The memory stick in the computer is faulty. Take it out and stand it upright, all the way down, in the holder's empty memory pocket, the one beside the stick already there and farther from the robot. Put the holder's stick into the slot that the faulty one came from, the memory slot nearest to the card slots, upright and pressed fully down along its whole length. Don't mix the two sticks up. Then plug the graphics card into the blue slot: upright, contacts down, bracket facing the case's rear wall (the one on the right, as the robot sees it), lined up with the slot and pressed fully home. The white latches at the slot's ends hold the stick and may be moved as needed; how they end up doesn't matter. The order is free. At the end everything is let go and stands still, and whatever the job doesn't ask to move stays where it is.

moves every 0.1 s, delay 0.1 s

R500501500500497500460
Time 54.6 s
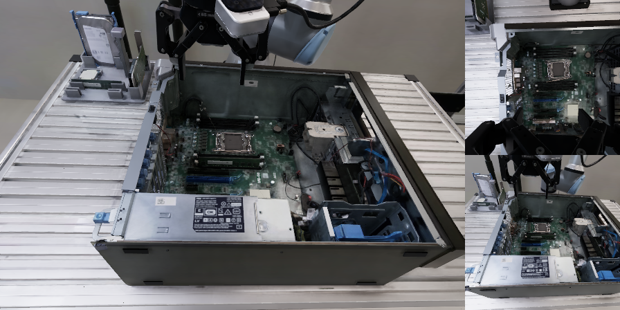C550 R496561337502600504600498498087

R501502500500494500460
R502505500500486500460
R504508500499479500490
R506513500499467500460
R507517500499458500460
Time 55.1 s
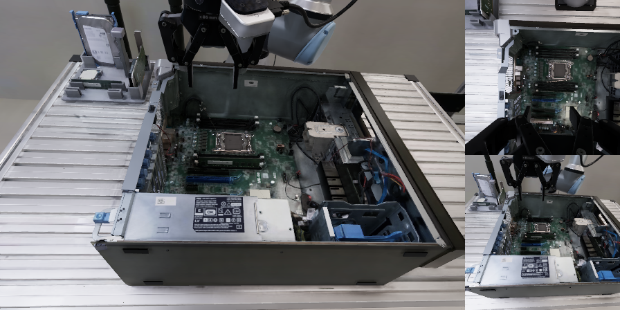C550 R497562337502600504600498508057

R509520501498449500462
R510522501498444500465
R510523501498440500469
R510523501498439500480
R510523500498438500494
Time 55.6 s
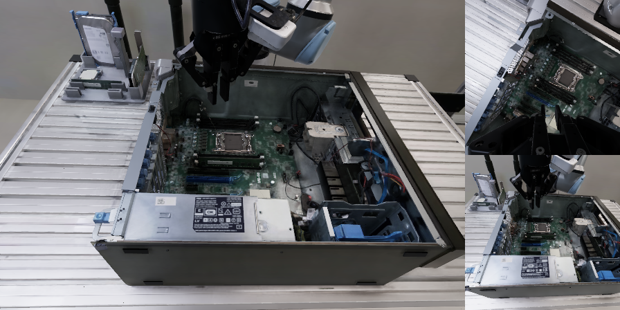C550 R499568337501600503582498556015

R510523500498437500500
R510523500498437499500
R509524500499437499500
R512537501499446499500
R514549501499454500500
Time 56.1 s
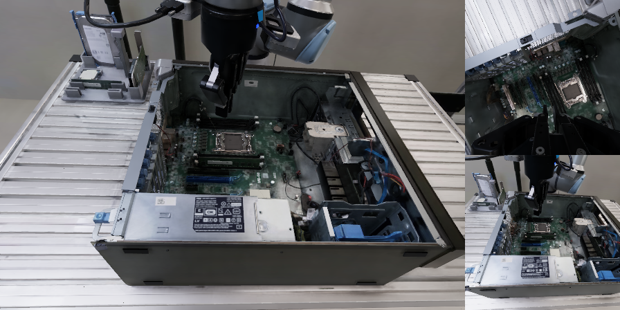C550 R502575337500600501531499595012

R515557501499469500500
R514561501499480500500
R511552501500489500500
R509542501500495500500
R506528501
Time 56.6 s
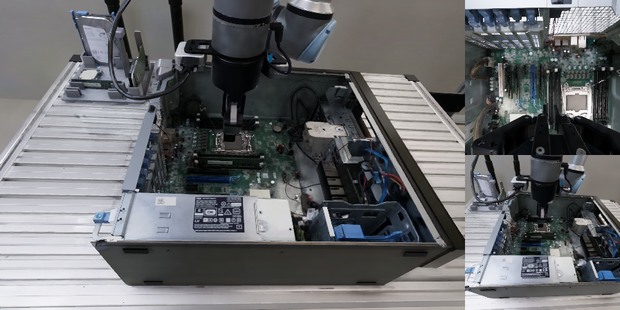C550 R506591338500600500499500600012

R504517500
R502509500
R501504500
R500502500
hold
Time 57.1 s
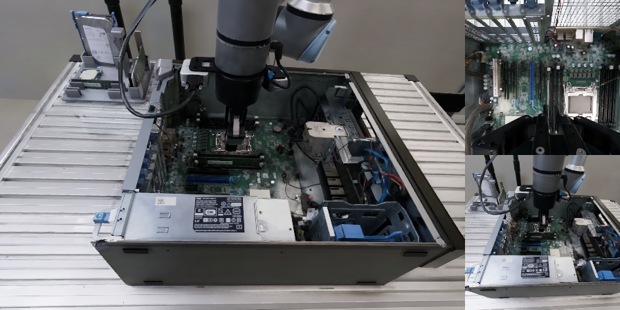C550 R507596338500600500498500600012

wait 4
R500503500
R500506500
R499514501
R499522501
R499527501
R499531501
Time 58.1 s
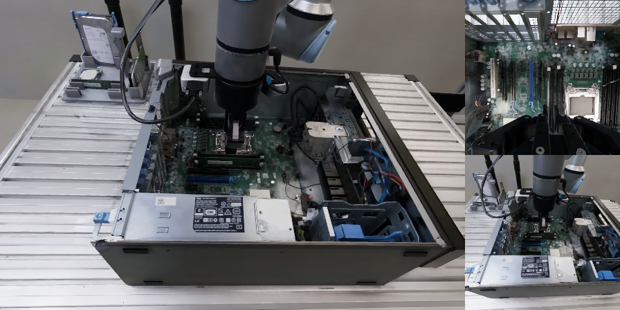C550 R507599338500600500498500600012

R499527501
R499523501
R499515500
R499509500
R499505500500501500487
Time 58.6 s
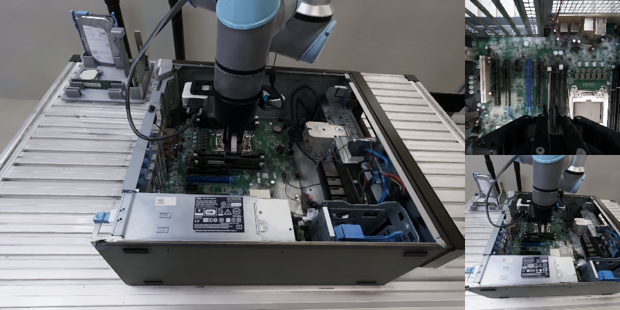C550 R507607338500600500498500600012

R499502500500501500487
R499501500500501500487
hold
R499500500500500500493
hold
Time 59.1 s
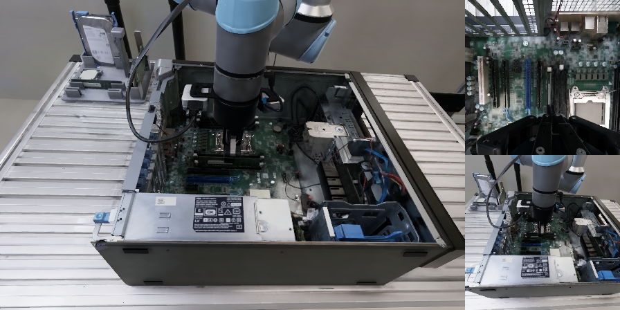C550 R506608338500600500499500600001

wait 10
R500494500
R500489500
R500478500
R500467500
R500449500
R500435500
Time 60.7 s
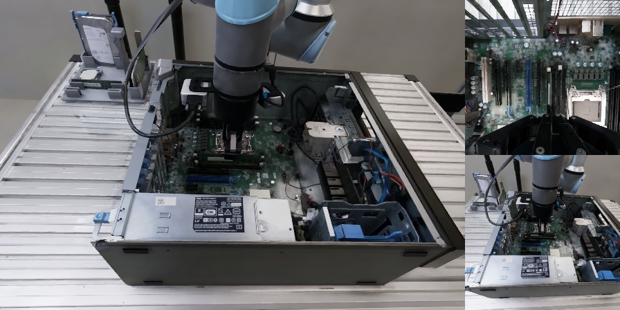C550 R506604338500600501499499600001

R499416500
R498401501
R485396510
R473395518
R451415533
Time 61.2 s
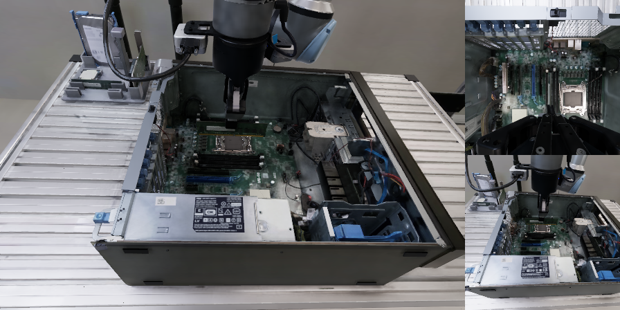C550 R505580338500600501499499600001

R433435544
R419458554
R410475559499498500499
R405486562
R403493563
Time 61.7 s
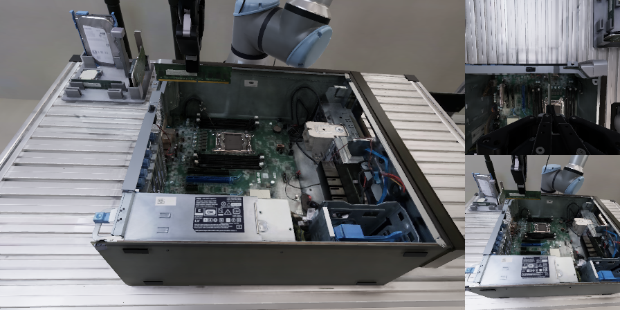C550 R484562351500600500498500600001

R402497564
R401498565
R401498565
R400498565500499500499
R400502564
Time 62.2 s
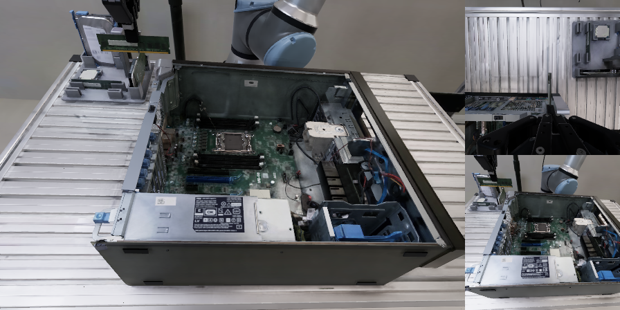C550 R455561370500600500497500600001

R400505564500498500499
R405522561
R410537558
R427560548
R442577538
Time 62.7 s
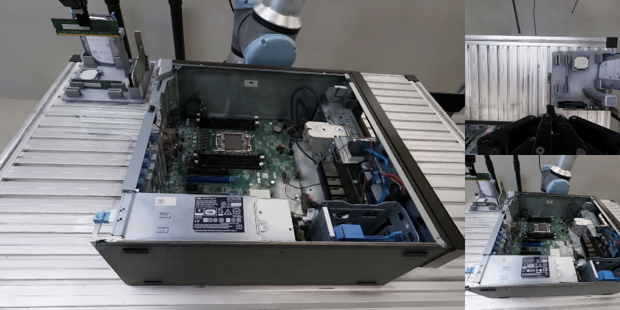C550 R426565389500600500496500600001

R462582525
R478581515
R489565508
R495550504
R498532502
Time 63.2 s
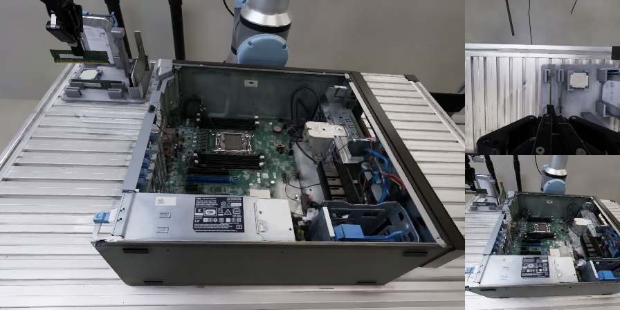C550 R414588397500600500496500600001

R500518501
R500509500
R500504500
hold
hold
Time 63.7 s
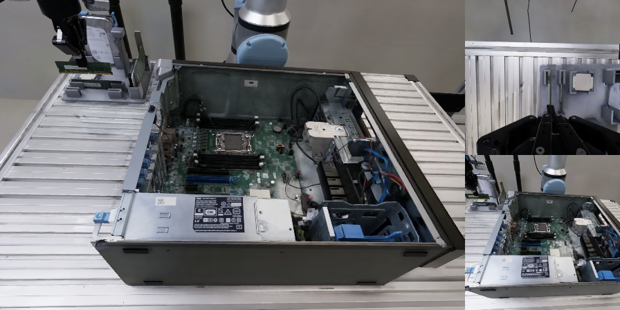C550 R413594397500600500496500600001

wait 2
R501502499
R501505499500499499499
R501512499500499496499
R501518498500499494499
R501523498500499494499
R501525498500499494499
R501523498500500496499
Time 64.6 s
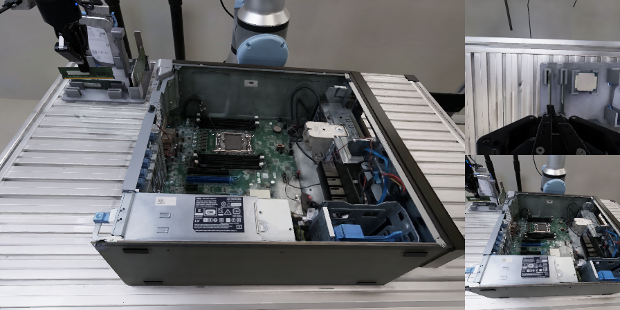C550 R414598397504600500495500600001

R500519498
R500515498
R501513498
R500511499
R499509499
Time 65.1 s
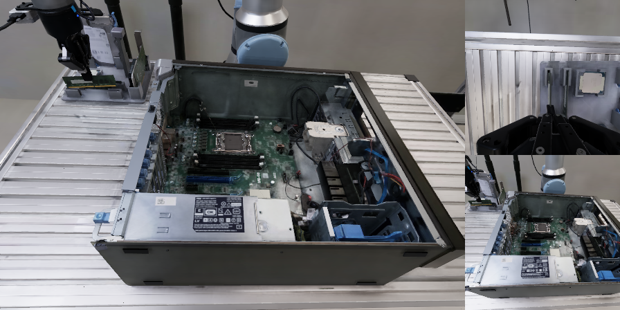C550 R414604397507600500495500600001

R498507499
R497505499500500501499
R498504499500500503499
R499504499500500504499
R500505499500500506499
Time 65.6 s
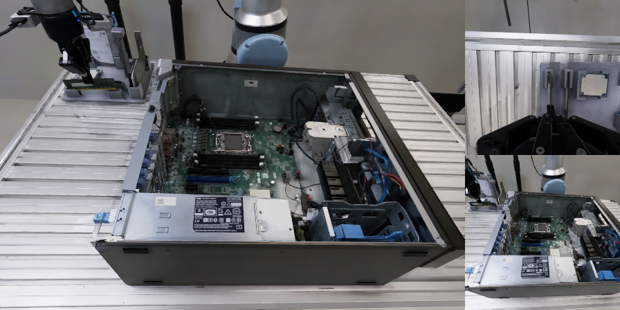C550 R413606397506600500495500600001

R501505499500500507499
R501504499500500506499
R502503499500500504499
R501503499
R501502500
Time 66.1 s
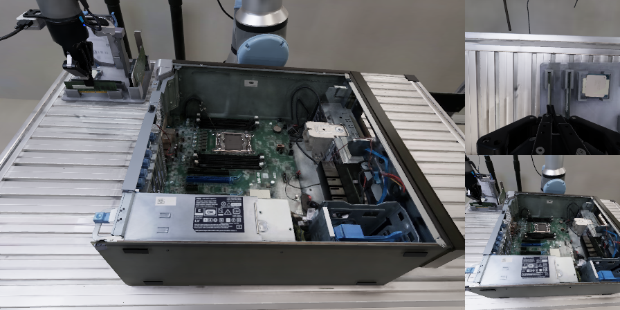C550 R414608397501600500495500600001

R500502500
hold
R500502500
R500502500
R500502500
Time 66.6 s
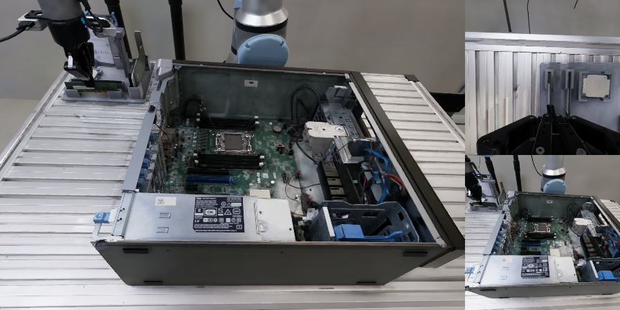C550 R414609397500600500495500600001

R500502500
R500502499
R500502499
R500502499
hold
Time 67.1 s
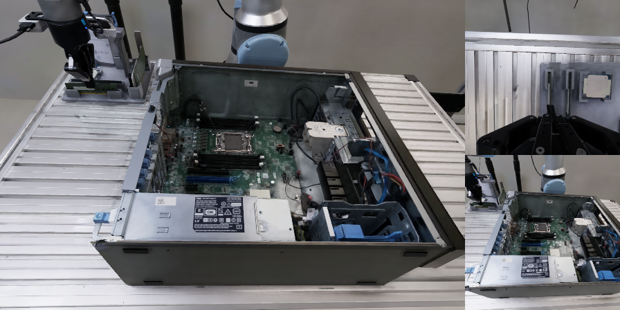C550 R414609397500600500495500600001

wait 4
R500501500
R500503500
R500505500
R500507500
R500508501
R500507501
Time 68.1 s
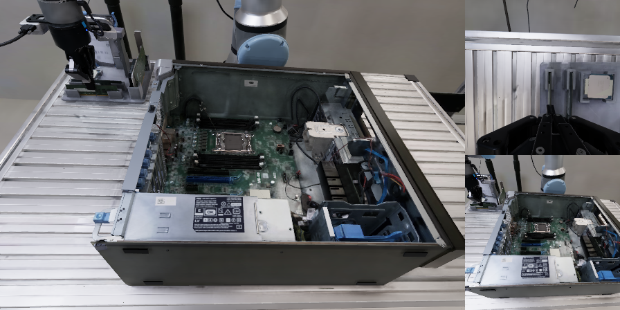C550 R414611397500600500495500600001

R500506501
R500505501
R500503501
hold
hold
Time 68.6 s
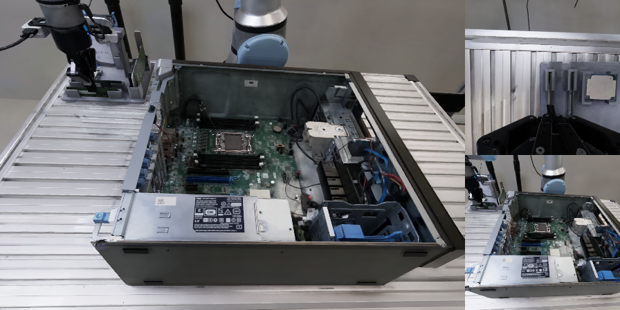C550 R414612397500600500495500600001

hold
R500501501500500500514
R500501501500500500512
R500500501500500500512
R500500500500500500512
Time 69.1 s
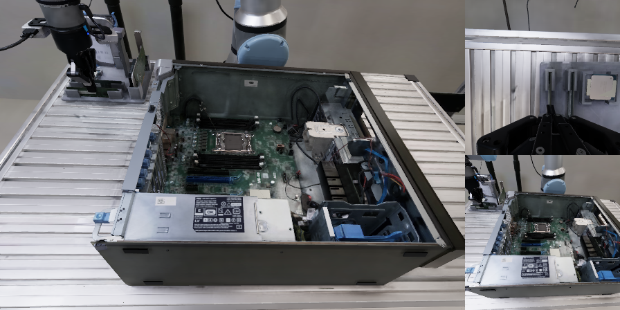C550 R414613397500600500495500600004

R500500500500500500506
hold
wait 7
R500496500
R500492500
R500484504
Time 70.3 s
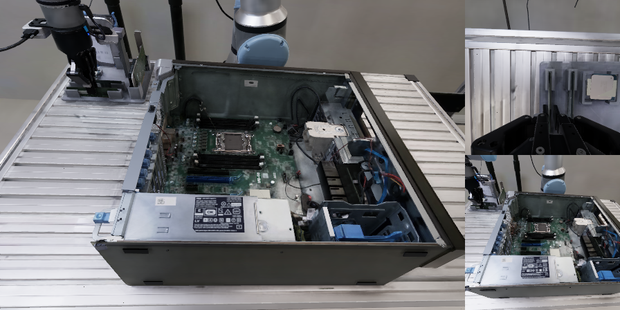C550 R414613397500600500495500600013

R499476507
R499478518
R499483527
R499489527
R500494525
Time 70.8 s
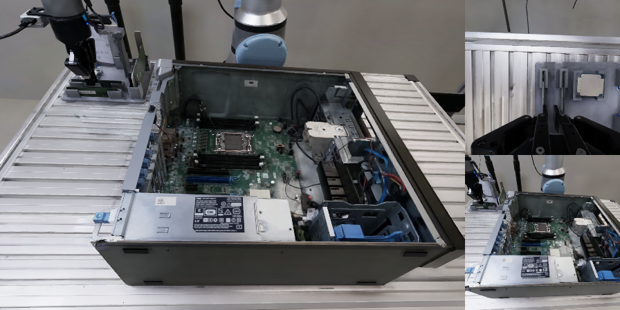C550 R414608400500600500495500600013

R501497517
R501499511
R501499506
R500499503
hold
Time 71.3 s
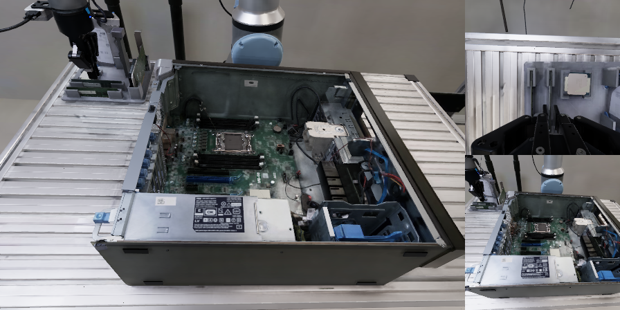C550 R414607405500600500495500600013

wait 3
R500503500
R500507500
R500515500
R500524500
R501525500
R501524500
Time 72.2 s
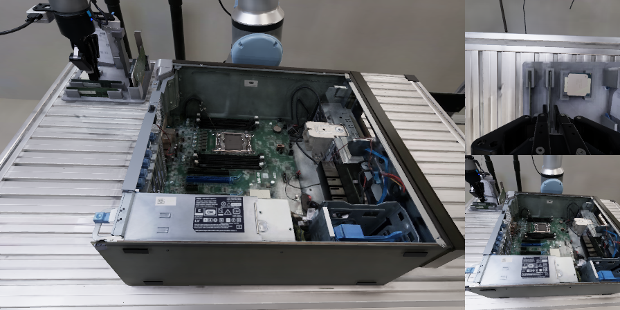C550 R414609406500600500495500600013

R501518500
R501512500
R500508500500499499487
R500505500500499499487
R500503500500499500487
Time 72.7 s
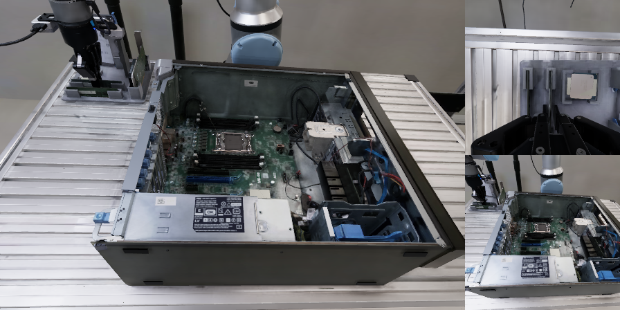C550 R414613406500600500495500600013

hold
R500499500500500500493
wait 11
R500493500
R500488500
R500477500
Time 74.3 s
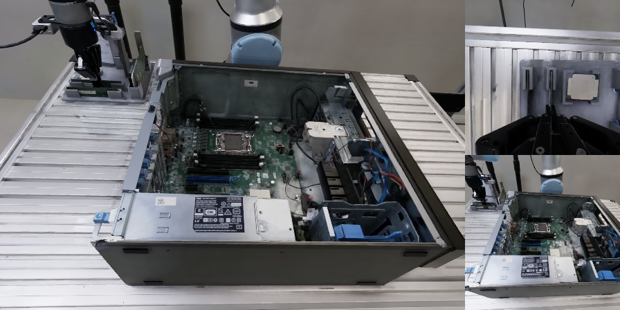C550 R414614406500600500494500600003

R499467500
R499450500
R499437500
R499417500
R500401500
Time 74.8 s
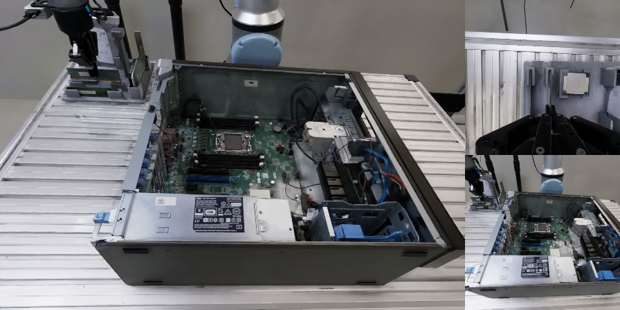C550 R414604406501600500494500600003

R508390494
R517385488
R539397473
R558411459500501499496
R577437447
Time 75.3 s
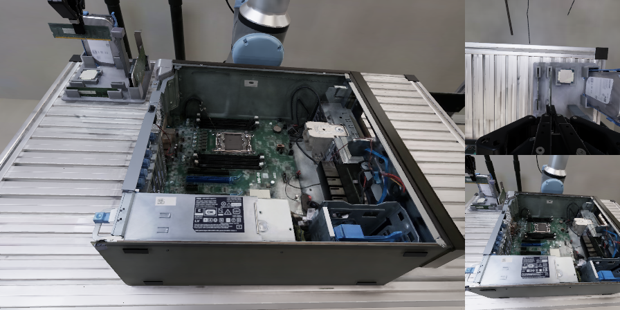C550 R417573403501600500494500600003

R589459439499501498496
R597476434
R601488432499501497496
R603494431499501497496
R604497430500501497496
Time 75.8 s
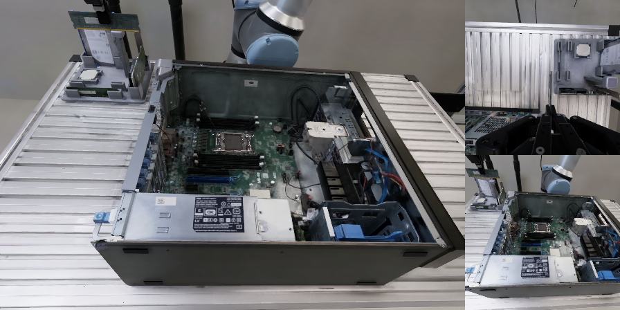C550 R442561384503600500495500600003

R604498430500501497496
R604498430500501497496
R605498430
R605498431499501497496
R604504431499502497496
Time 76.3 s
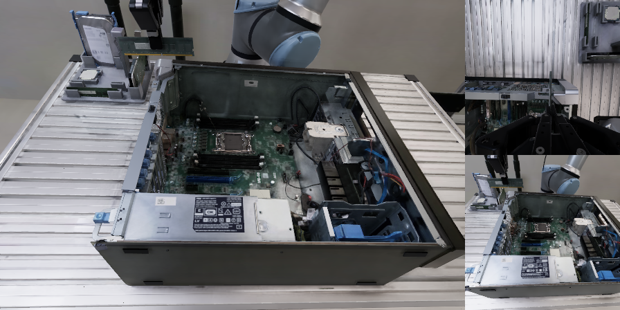C550 R473561362506600500496501600003

R603509431499502497496
R590534440499502497496
R578556448
R556580464
R537597478
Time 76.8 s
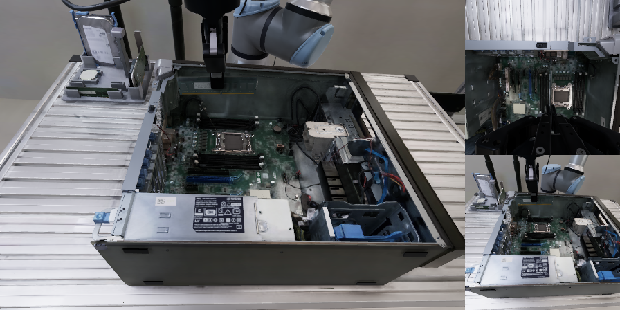C550 R500568342509600499498502600003

R522597488
R513591495
R507572499
R505555500
R503535501
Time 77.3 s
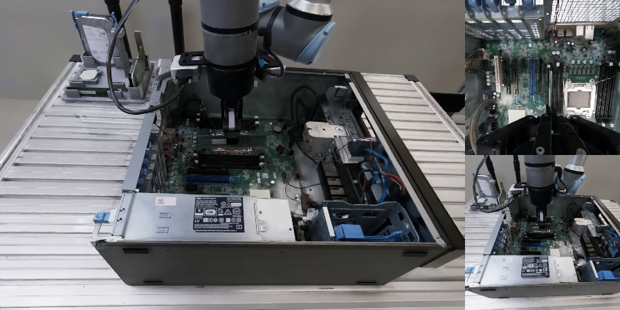C550 R507595338509600498498502600003

R502520501
R502510500
R501504500
hold
hold
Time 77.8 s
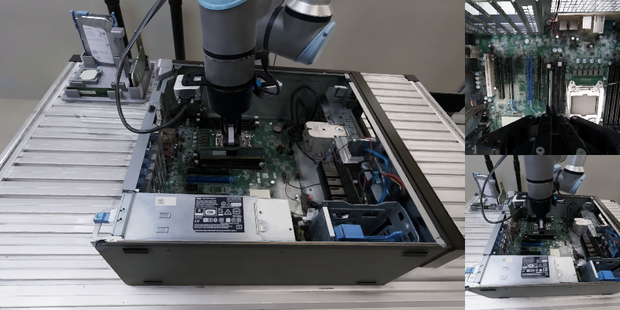C550 R507602338509600498498502600003

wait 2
R501502500499500500496
R501505500498500500496
R500508500
R500509500
R499509500
R499508500
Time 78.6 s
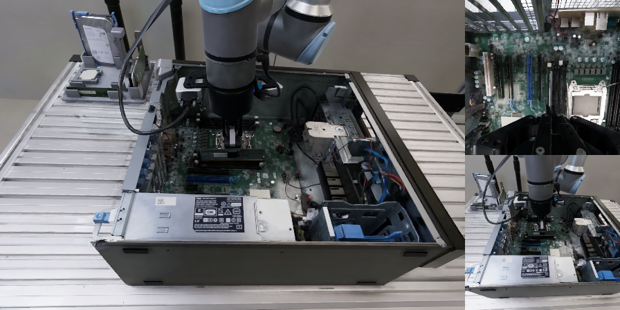C550 R508603338509600497498503600003

R499506500
R499505500
R499503500
R499502500
R499502499
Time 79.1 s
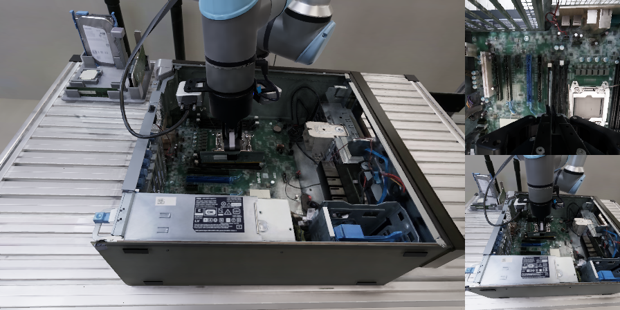C550 R508605338509599497498504600003

R499502499
R499502499
hold
R499501499
R500501498
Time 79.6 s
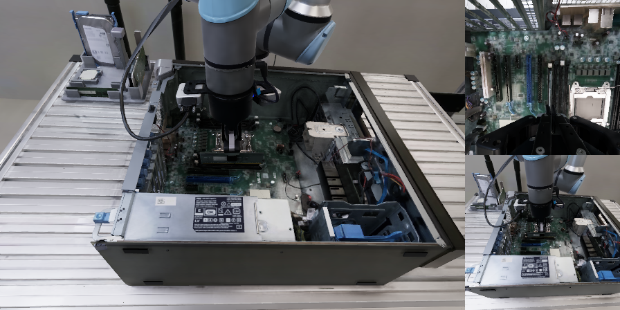C550 R508606338510599497498503600003

hold
hold
R500500498
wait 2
R500500499
R500501500499499501497
R500501501
R500501502
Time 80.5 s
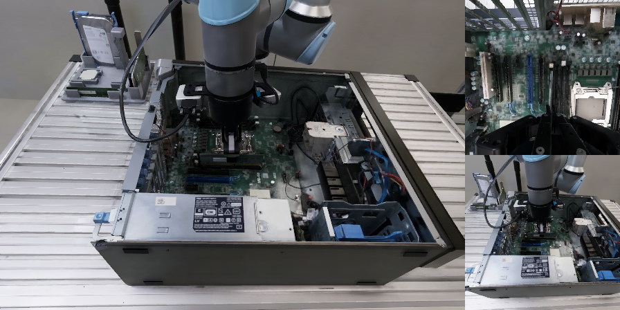C550 R508606337509600497498503600003

R500502503
R500501503
R500501503
R499501503500500502496
R498501503500500504496
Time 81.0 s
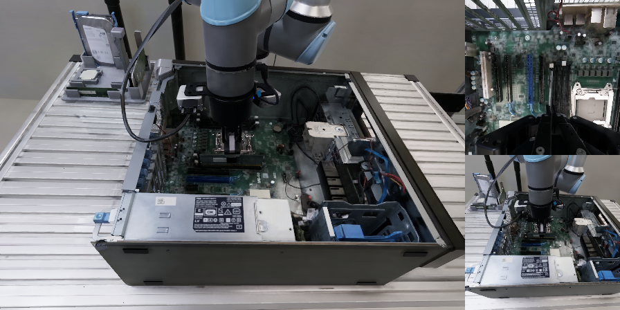C550 R508607338509600496497504600003

R496501502500500505496
R496501501500500506497
R497501501500500504497
R498501501
R498501500
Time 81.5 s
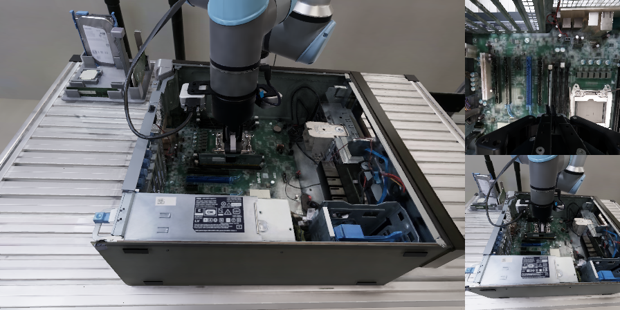C550 R507607338504600496497504600003

R498500501
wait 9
R498501500
R497501500
R497501500
R497501500
R497501499
R497502499
R497502499501501501496
R497502498
R497502498
R497502498
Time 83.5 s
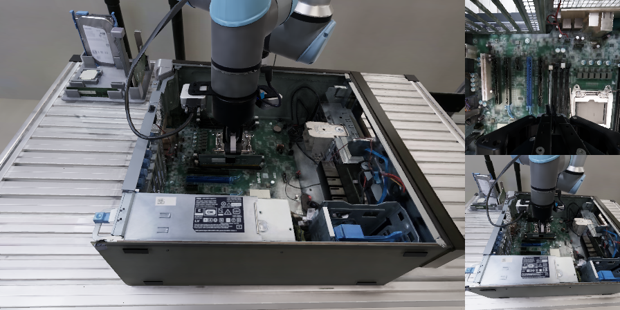C550 R507607338504600496497504600003

R497502498
R497501498
R497501498
R497501498
R497501499
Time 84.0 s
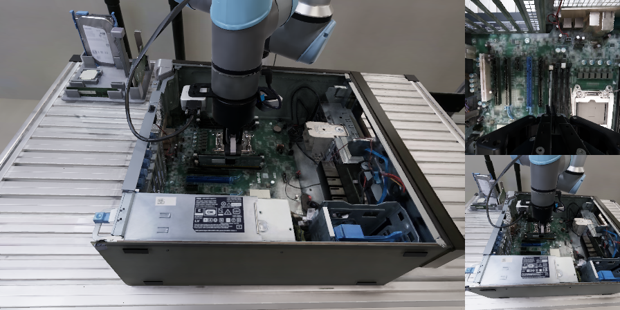C550 R507608338503600497498503600003

R498501500
R498502500
R499502500
R499502500
R499502500
R499502500
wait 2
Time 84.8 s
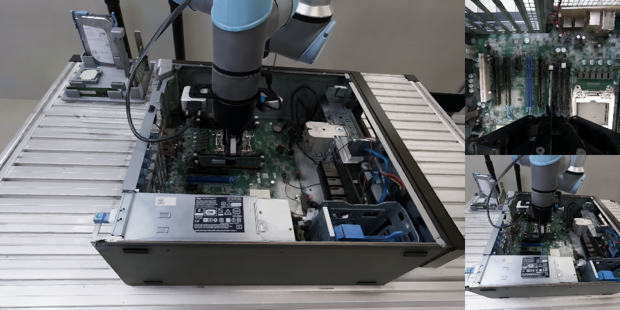C550 R507609338503600496498504600003

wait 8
R499502500500500501497
R500503500500500502496
R500504500
R501504500500500503497
R501504500
R501504500
R501503500
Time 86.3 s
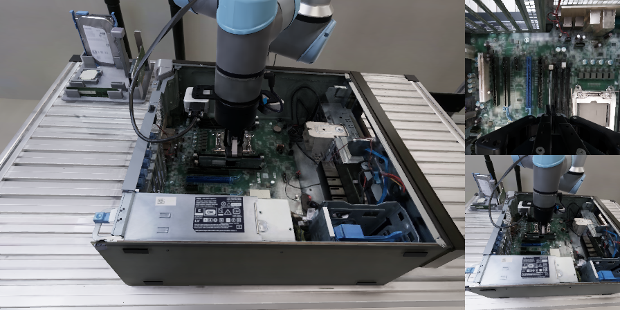C550 R507610338500600496497504600003

R501502500
hold
hold
hold
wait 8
R501502500500500499514
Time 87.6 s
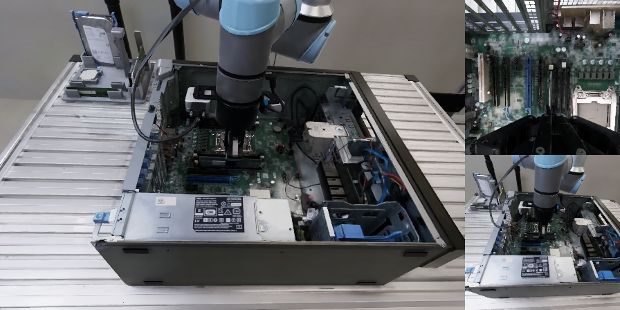C550 R507610338499600496497504600003

R501502500500500499509
R501502500500500499509
R501501500500500499509
R500501501501500500506
hold
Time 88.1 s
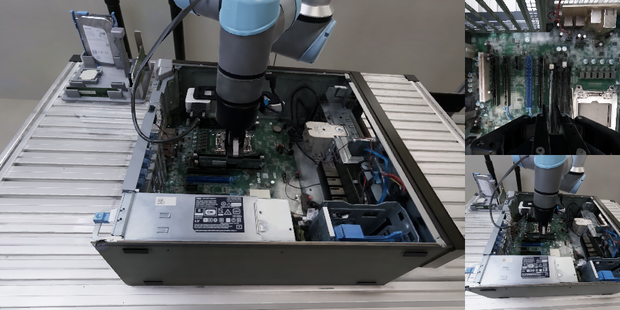C550 R508610337500600496497504600013

hold
hold
hold
hold
hold
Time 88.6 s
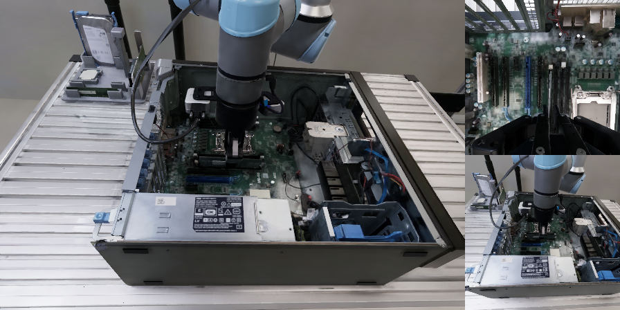C550 R507610338500600497497503600013

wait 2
R500494500
R500488500
R500475500
R500463499
R500443499
R500427500
R498410502
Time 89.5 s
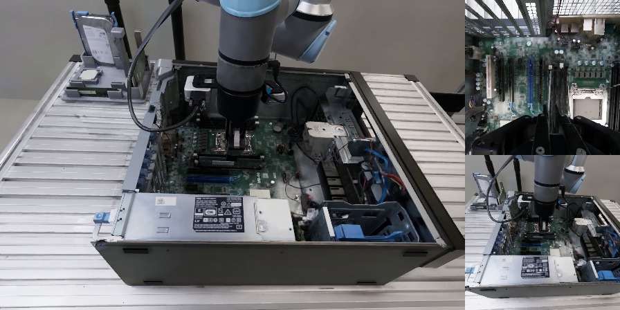C550 R508602338500600497497503600013

R497397504
R486399516499504500522
R476404528499508500522
R464426542500521499522
R455446553500532499522
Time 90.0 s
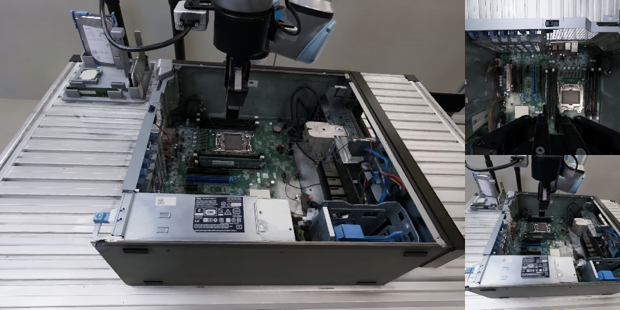C550 R505574340500600497500503600016

R443466565500541499514
R435481574500547499500
R428490581501549499500
R425496586501550499500
R424498588501551499500
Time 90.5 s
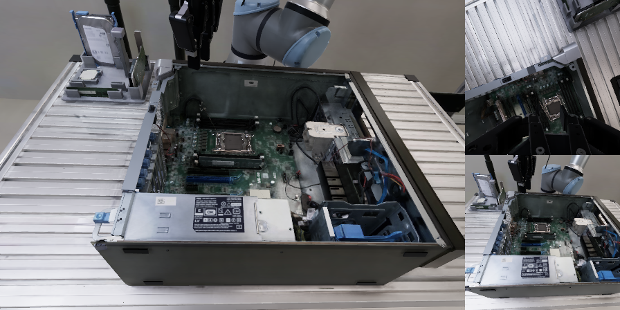C550 R487563360500600497540503592035

R423500590501551499500
R423500591501551499500
R422500591501551499500
R424502589501551499500
R426503587501552499500
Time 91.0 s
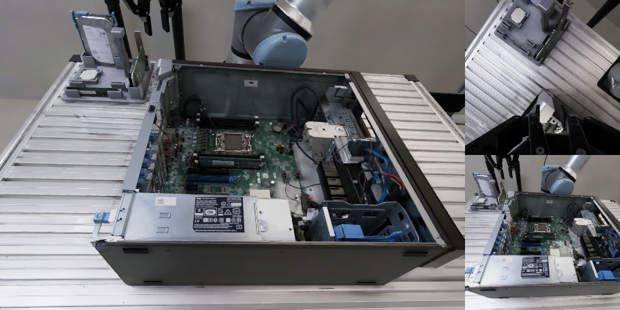C550 R463563386500600499581501558035

R433513579501548500500
R439523571501544500500
R452548556501532500500
R464570543500521500500
R477578528500512500500
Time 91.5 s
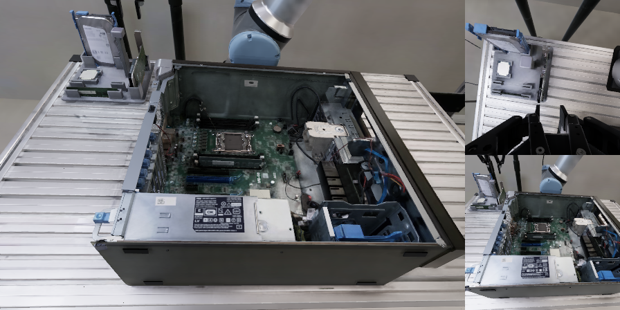C550 R444568409500600500599500515035

R487580517500506500500
R494565509
R498551504
R500533502
R501520501
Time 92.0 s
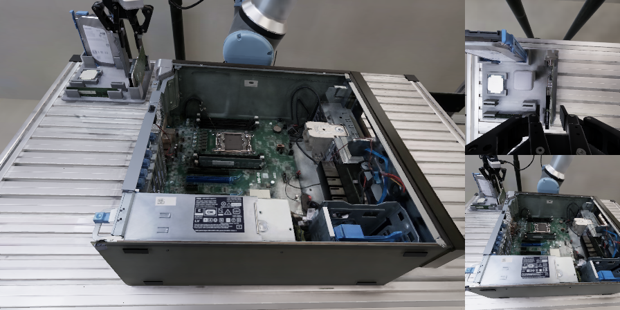C550 R439589414500600500600500508035

R501511501
R501506501
R500502501
hold
hold
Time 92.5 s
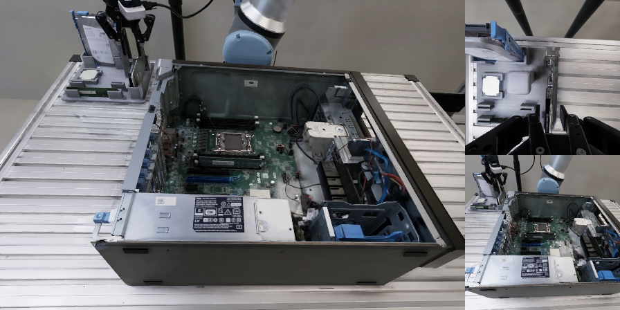C550 R440593414500600500600500508035

hold
hold
hold
hold
hold
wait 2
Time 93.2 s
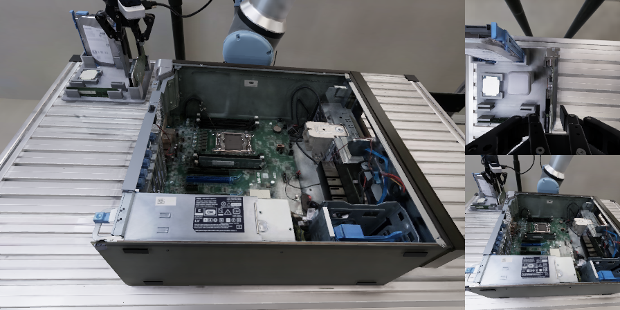C550 R439593414500600500600500508035

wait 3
R500505500
R500508500
R500517500
R501525500
R501531500
R501534500
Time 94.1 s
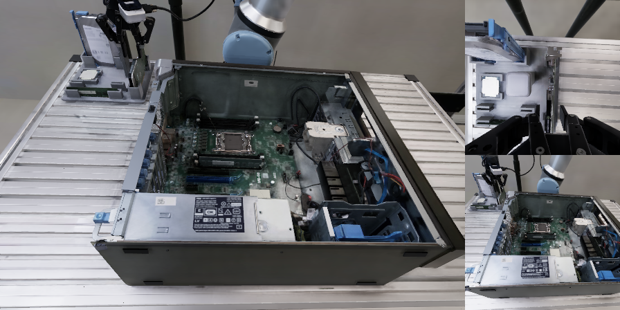C550 R439596414499600500600501508035

R501531500
R501526500
R501519500
R501512500
R501507500500500499465
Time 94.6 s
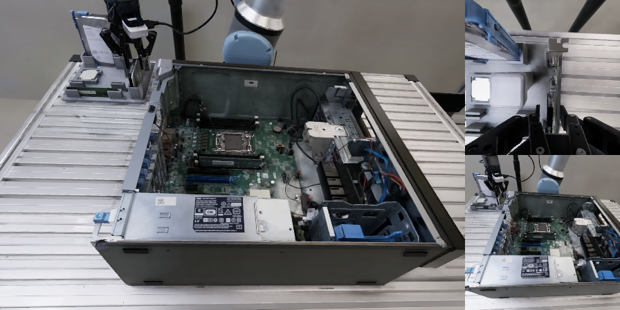C550 R439604414499600500600501508035

R501504500500500499465
R501503500500500499465
R501502500
R501502500500500500473
R500501500500500500485
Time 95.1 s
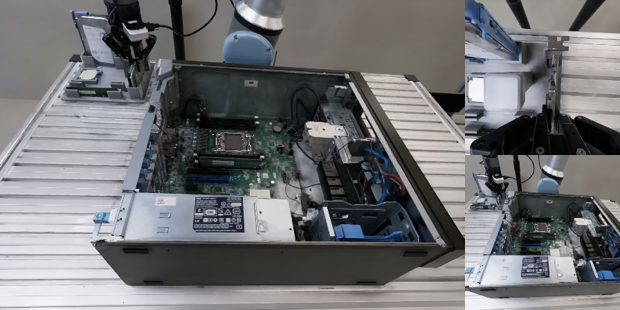C550 R439605414500600500600500508015

R500501500500500500485
R501501500500500500485
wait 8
R501495500
R501489500
R501479500
R499469500
R499458500
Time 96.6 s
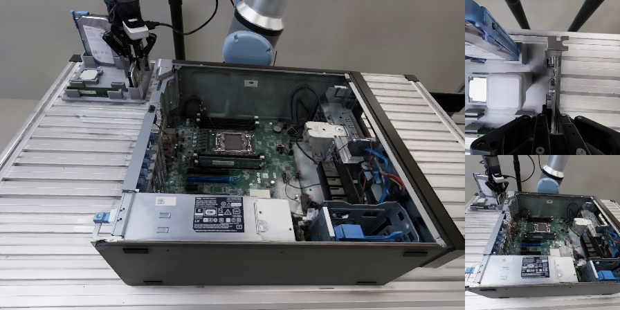C550 R440603414500600500600500508014

R499450500
R499431500
R500416500
R503400496
R507389492
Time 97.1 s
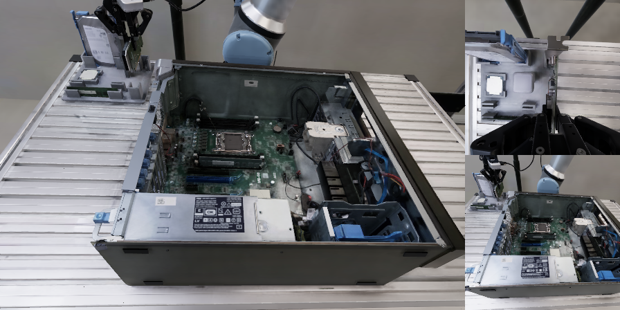C550 R439587414500600500600500508014

R518402476500491501490
R528418462500481501490
R543445442501469501490
R555465425501460501490
R564481413501454502490
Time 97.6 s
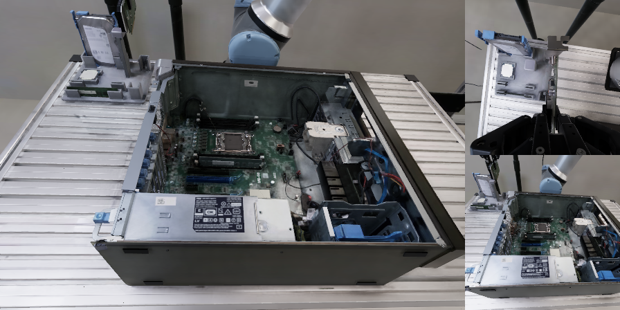C550 R445560406500600500598500521014

R569489406501451502490
R572494402501450502490
R573496401501449502490
R573498399501449502490
R574499399501449502490
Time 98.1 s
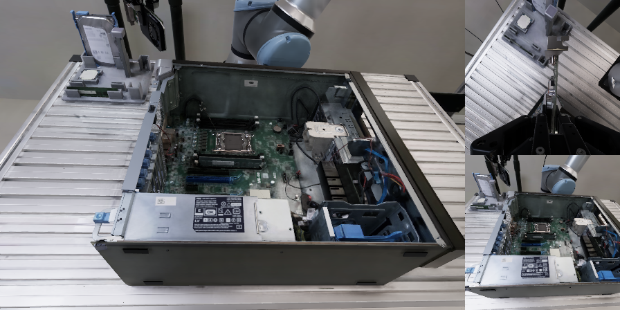C550 R464557377498600501575501566014

R574499398501448502490
R575499398501448502490
R572502402501447502490
R569505407501447502490
R560527419500456501490
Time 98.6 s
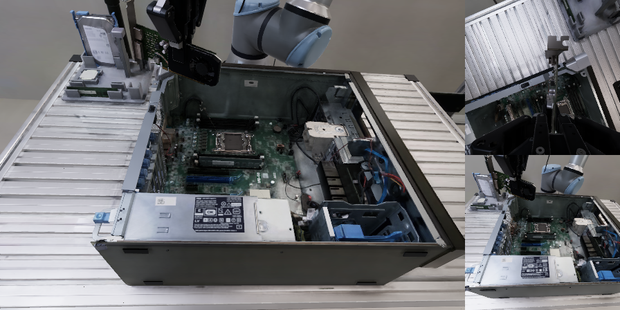C550 R485557347496600501530501595014

R551548431500467501490
R536574451500479500490
R523592469500488500490
R514595484500494500490
R507592493500497500490
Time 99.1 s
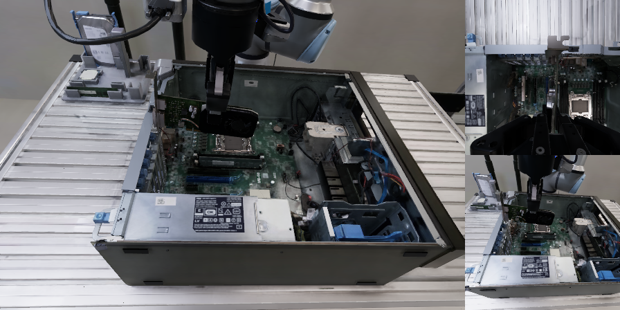C550 R498573327495600499498500600014

R504573498
R502556500
R502536501
R501521501
R501511500
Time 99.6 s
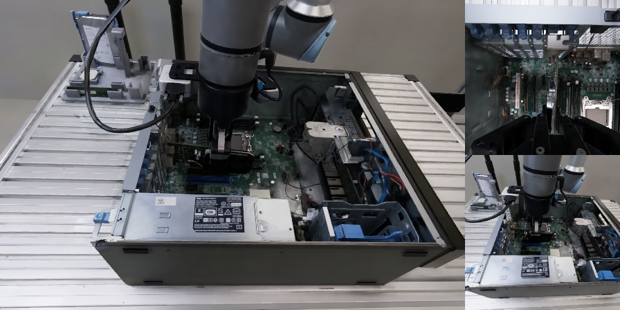C550 R500594326495600499496500600014

R501505500
hold
hold
hold
hold
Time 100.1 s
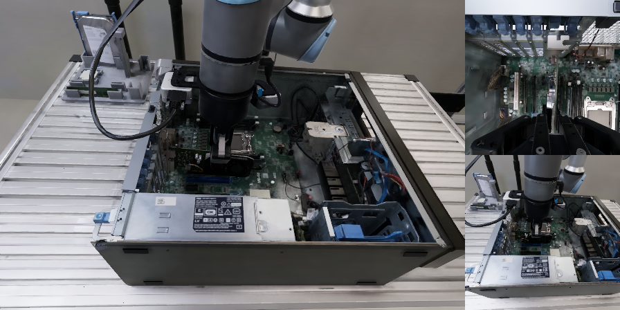C550 R500596326495600499496500600014

hold
R498502500
R496504500499499500490
R493508500
R491511499
R490512499
R491512499
R493509499
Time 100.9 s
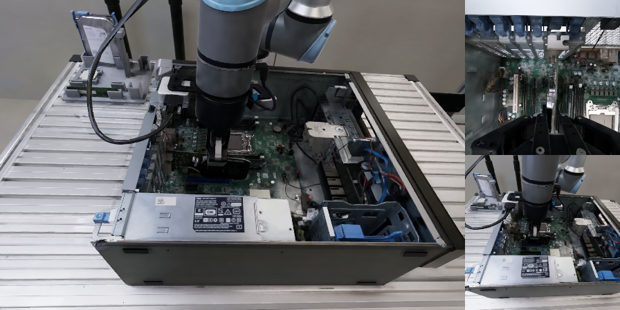C550 R498598326495600499495501600014

R495507499
R497505500
R498504501
R499503501
R499502502
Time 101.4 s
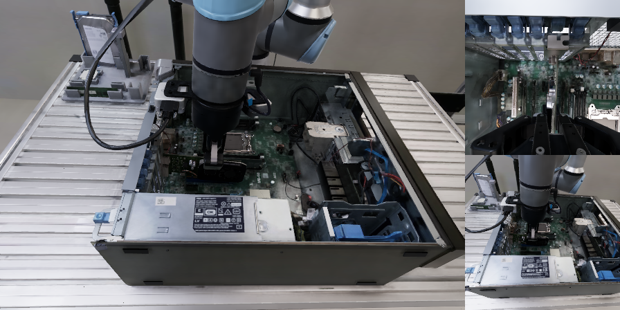C550 R497600326495600498495501600014

R499501502
R499501502
R499501502
hold
hold
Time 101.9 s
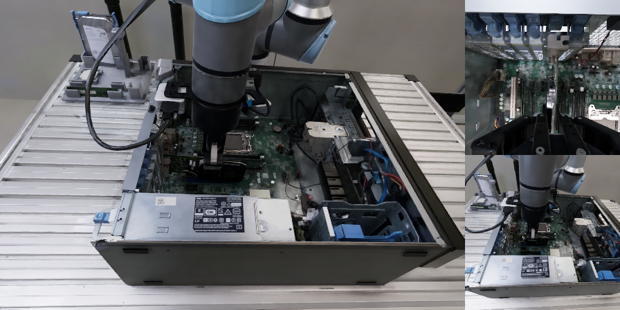C550 R497601326495600498495501600014

R499500500
R499500499500500499490
R499501499
R499501498500500498490
R499501498
R499501497500500497490
R500501497
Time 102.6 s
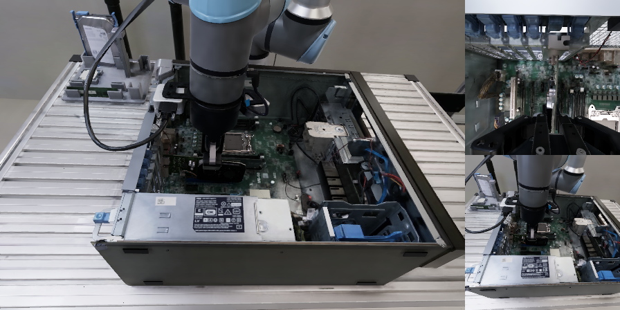C550 R497601326496600498495501600014

R500502497
R500502497500500497490
R500502498
R500502499
hold
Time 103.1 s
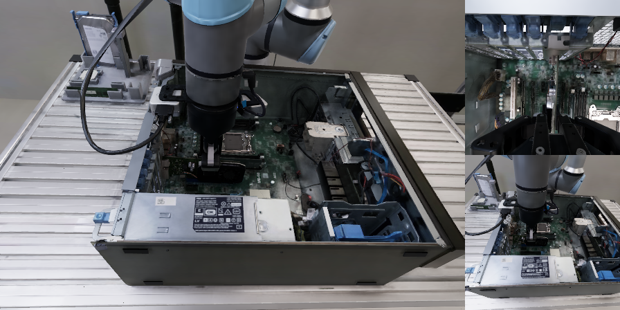C550 R497602326499600499495501600014

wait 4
R500501499500500499490
R500502500
hold
hold
hold
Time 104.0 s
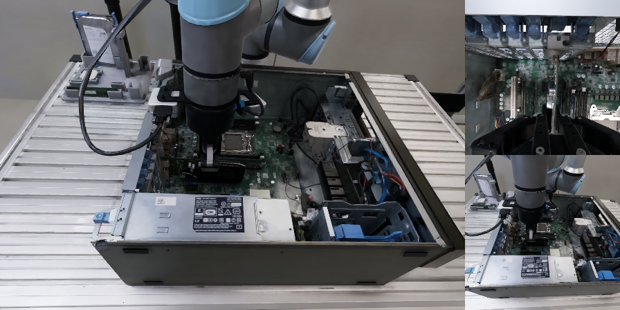C550 R497602326500600498495502600014

hold
hold
R500500500
R500499499
hold
R500498499
R500499498
R500499498
R500500498
hold
R500501498
R500501499
hold
hold
R500501500
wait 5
R500500500
R500499500
R501499500
R501498500
R502498500
R502498500
R502499500500500499490
R502499500
hold
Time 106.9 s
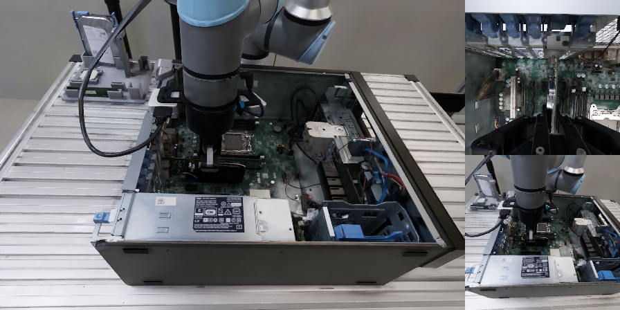C550 R497602326501600499495501600014

R500500500500500498490
hold
R498501500500500498490
hold
hold
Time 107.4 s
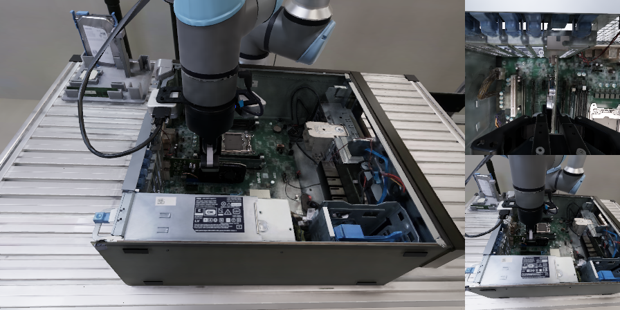C550 R497602326503600499495501600014

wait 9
R500499500
R501498501
R501497501
R500497501
R500498501
R500498501
R500499501
R500500501
hold
hold
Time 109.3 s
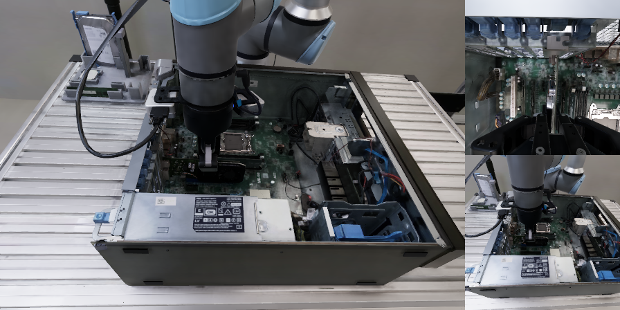C550 R497602326503600499495502600014

R500502501
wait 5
R500501500500500499490
R500502500
hold
hold
hold
hold
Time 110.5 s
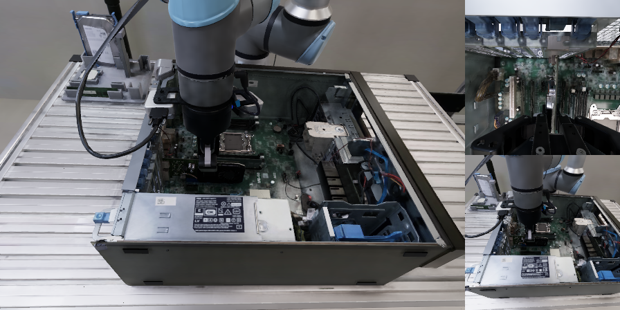C550 R497603326504600498496502600014

hold
hold
hold
R501501499500500499490
R500501499
R500502499
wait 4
R500501500501500500520
R500501500501500500520
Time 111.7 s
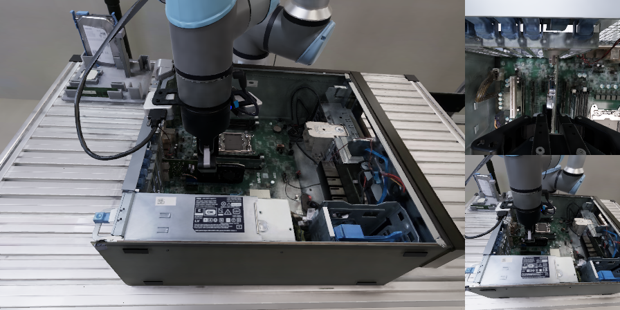C550 R497603326505600498495502600014

R501501500501500500520
R501501500500500500520
R501501500500500500519
hold
hold
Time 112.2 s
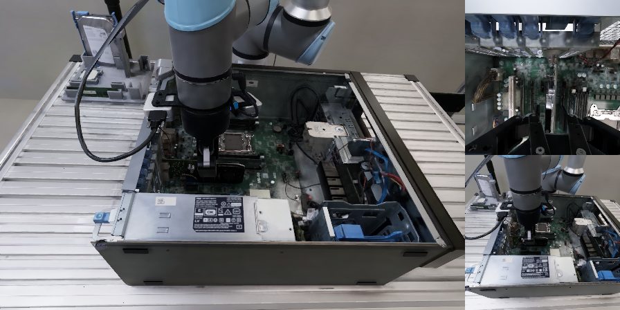C550 R497603326505600499496501600034

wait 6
R499495500
R499491500
R499480501500500501500
R499470500500500502500
R499456500501500503500
R499445500501500504500
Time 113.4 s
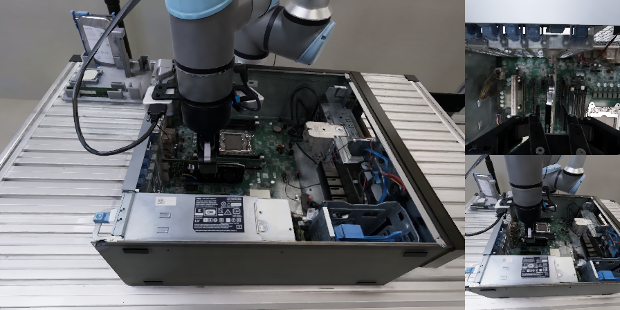C550 R497599326505600499495501600034

R499443500501500504500
R499444500501500503500
R499454500
R500464500501500502500
R500477500
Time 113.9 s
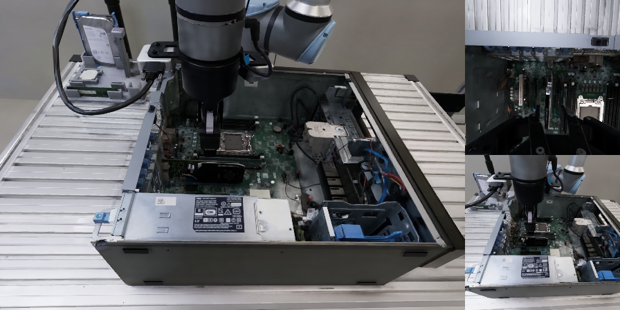C550 R497584326501600500495500600034

R500486500
R499493500
R499496500
R499498500
hold
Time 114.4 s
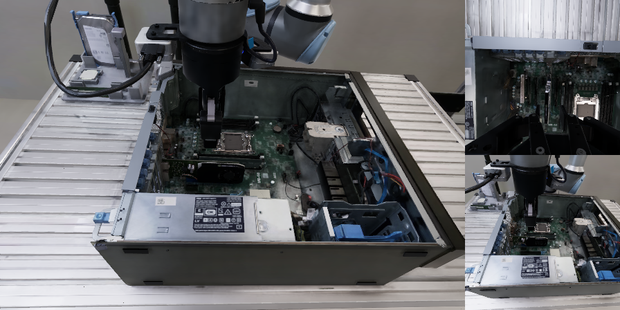C550 R497580326500600500495500600034

hold
hold
hold
hold
hold
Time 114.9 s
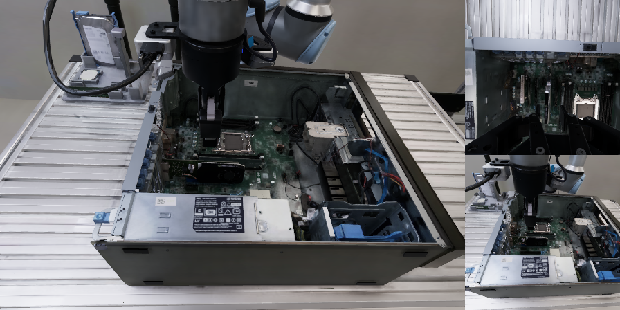C550 R497579326500600500495500600034

hold
hold
hold
hold
hold
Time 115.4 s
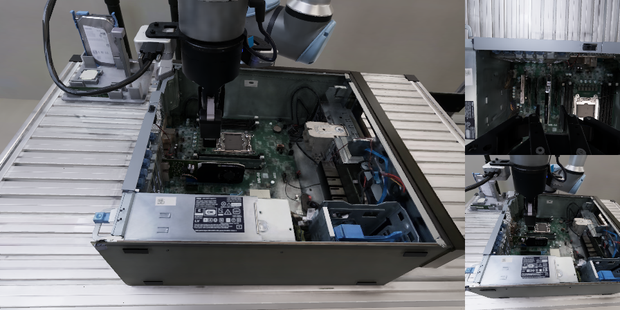C550 R496579326500600500495500600034

hold
hold
hold
hold
hold
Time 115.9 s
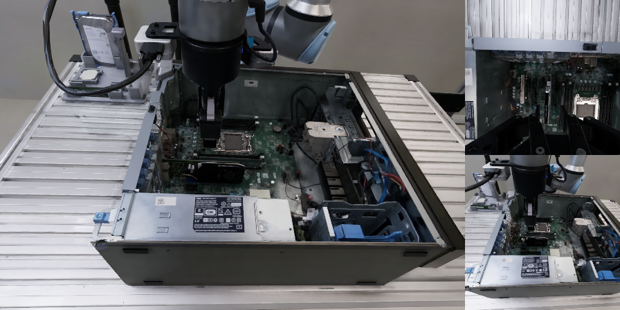C550 R497579326500600500495500600034

done
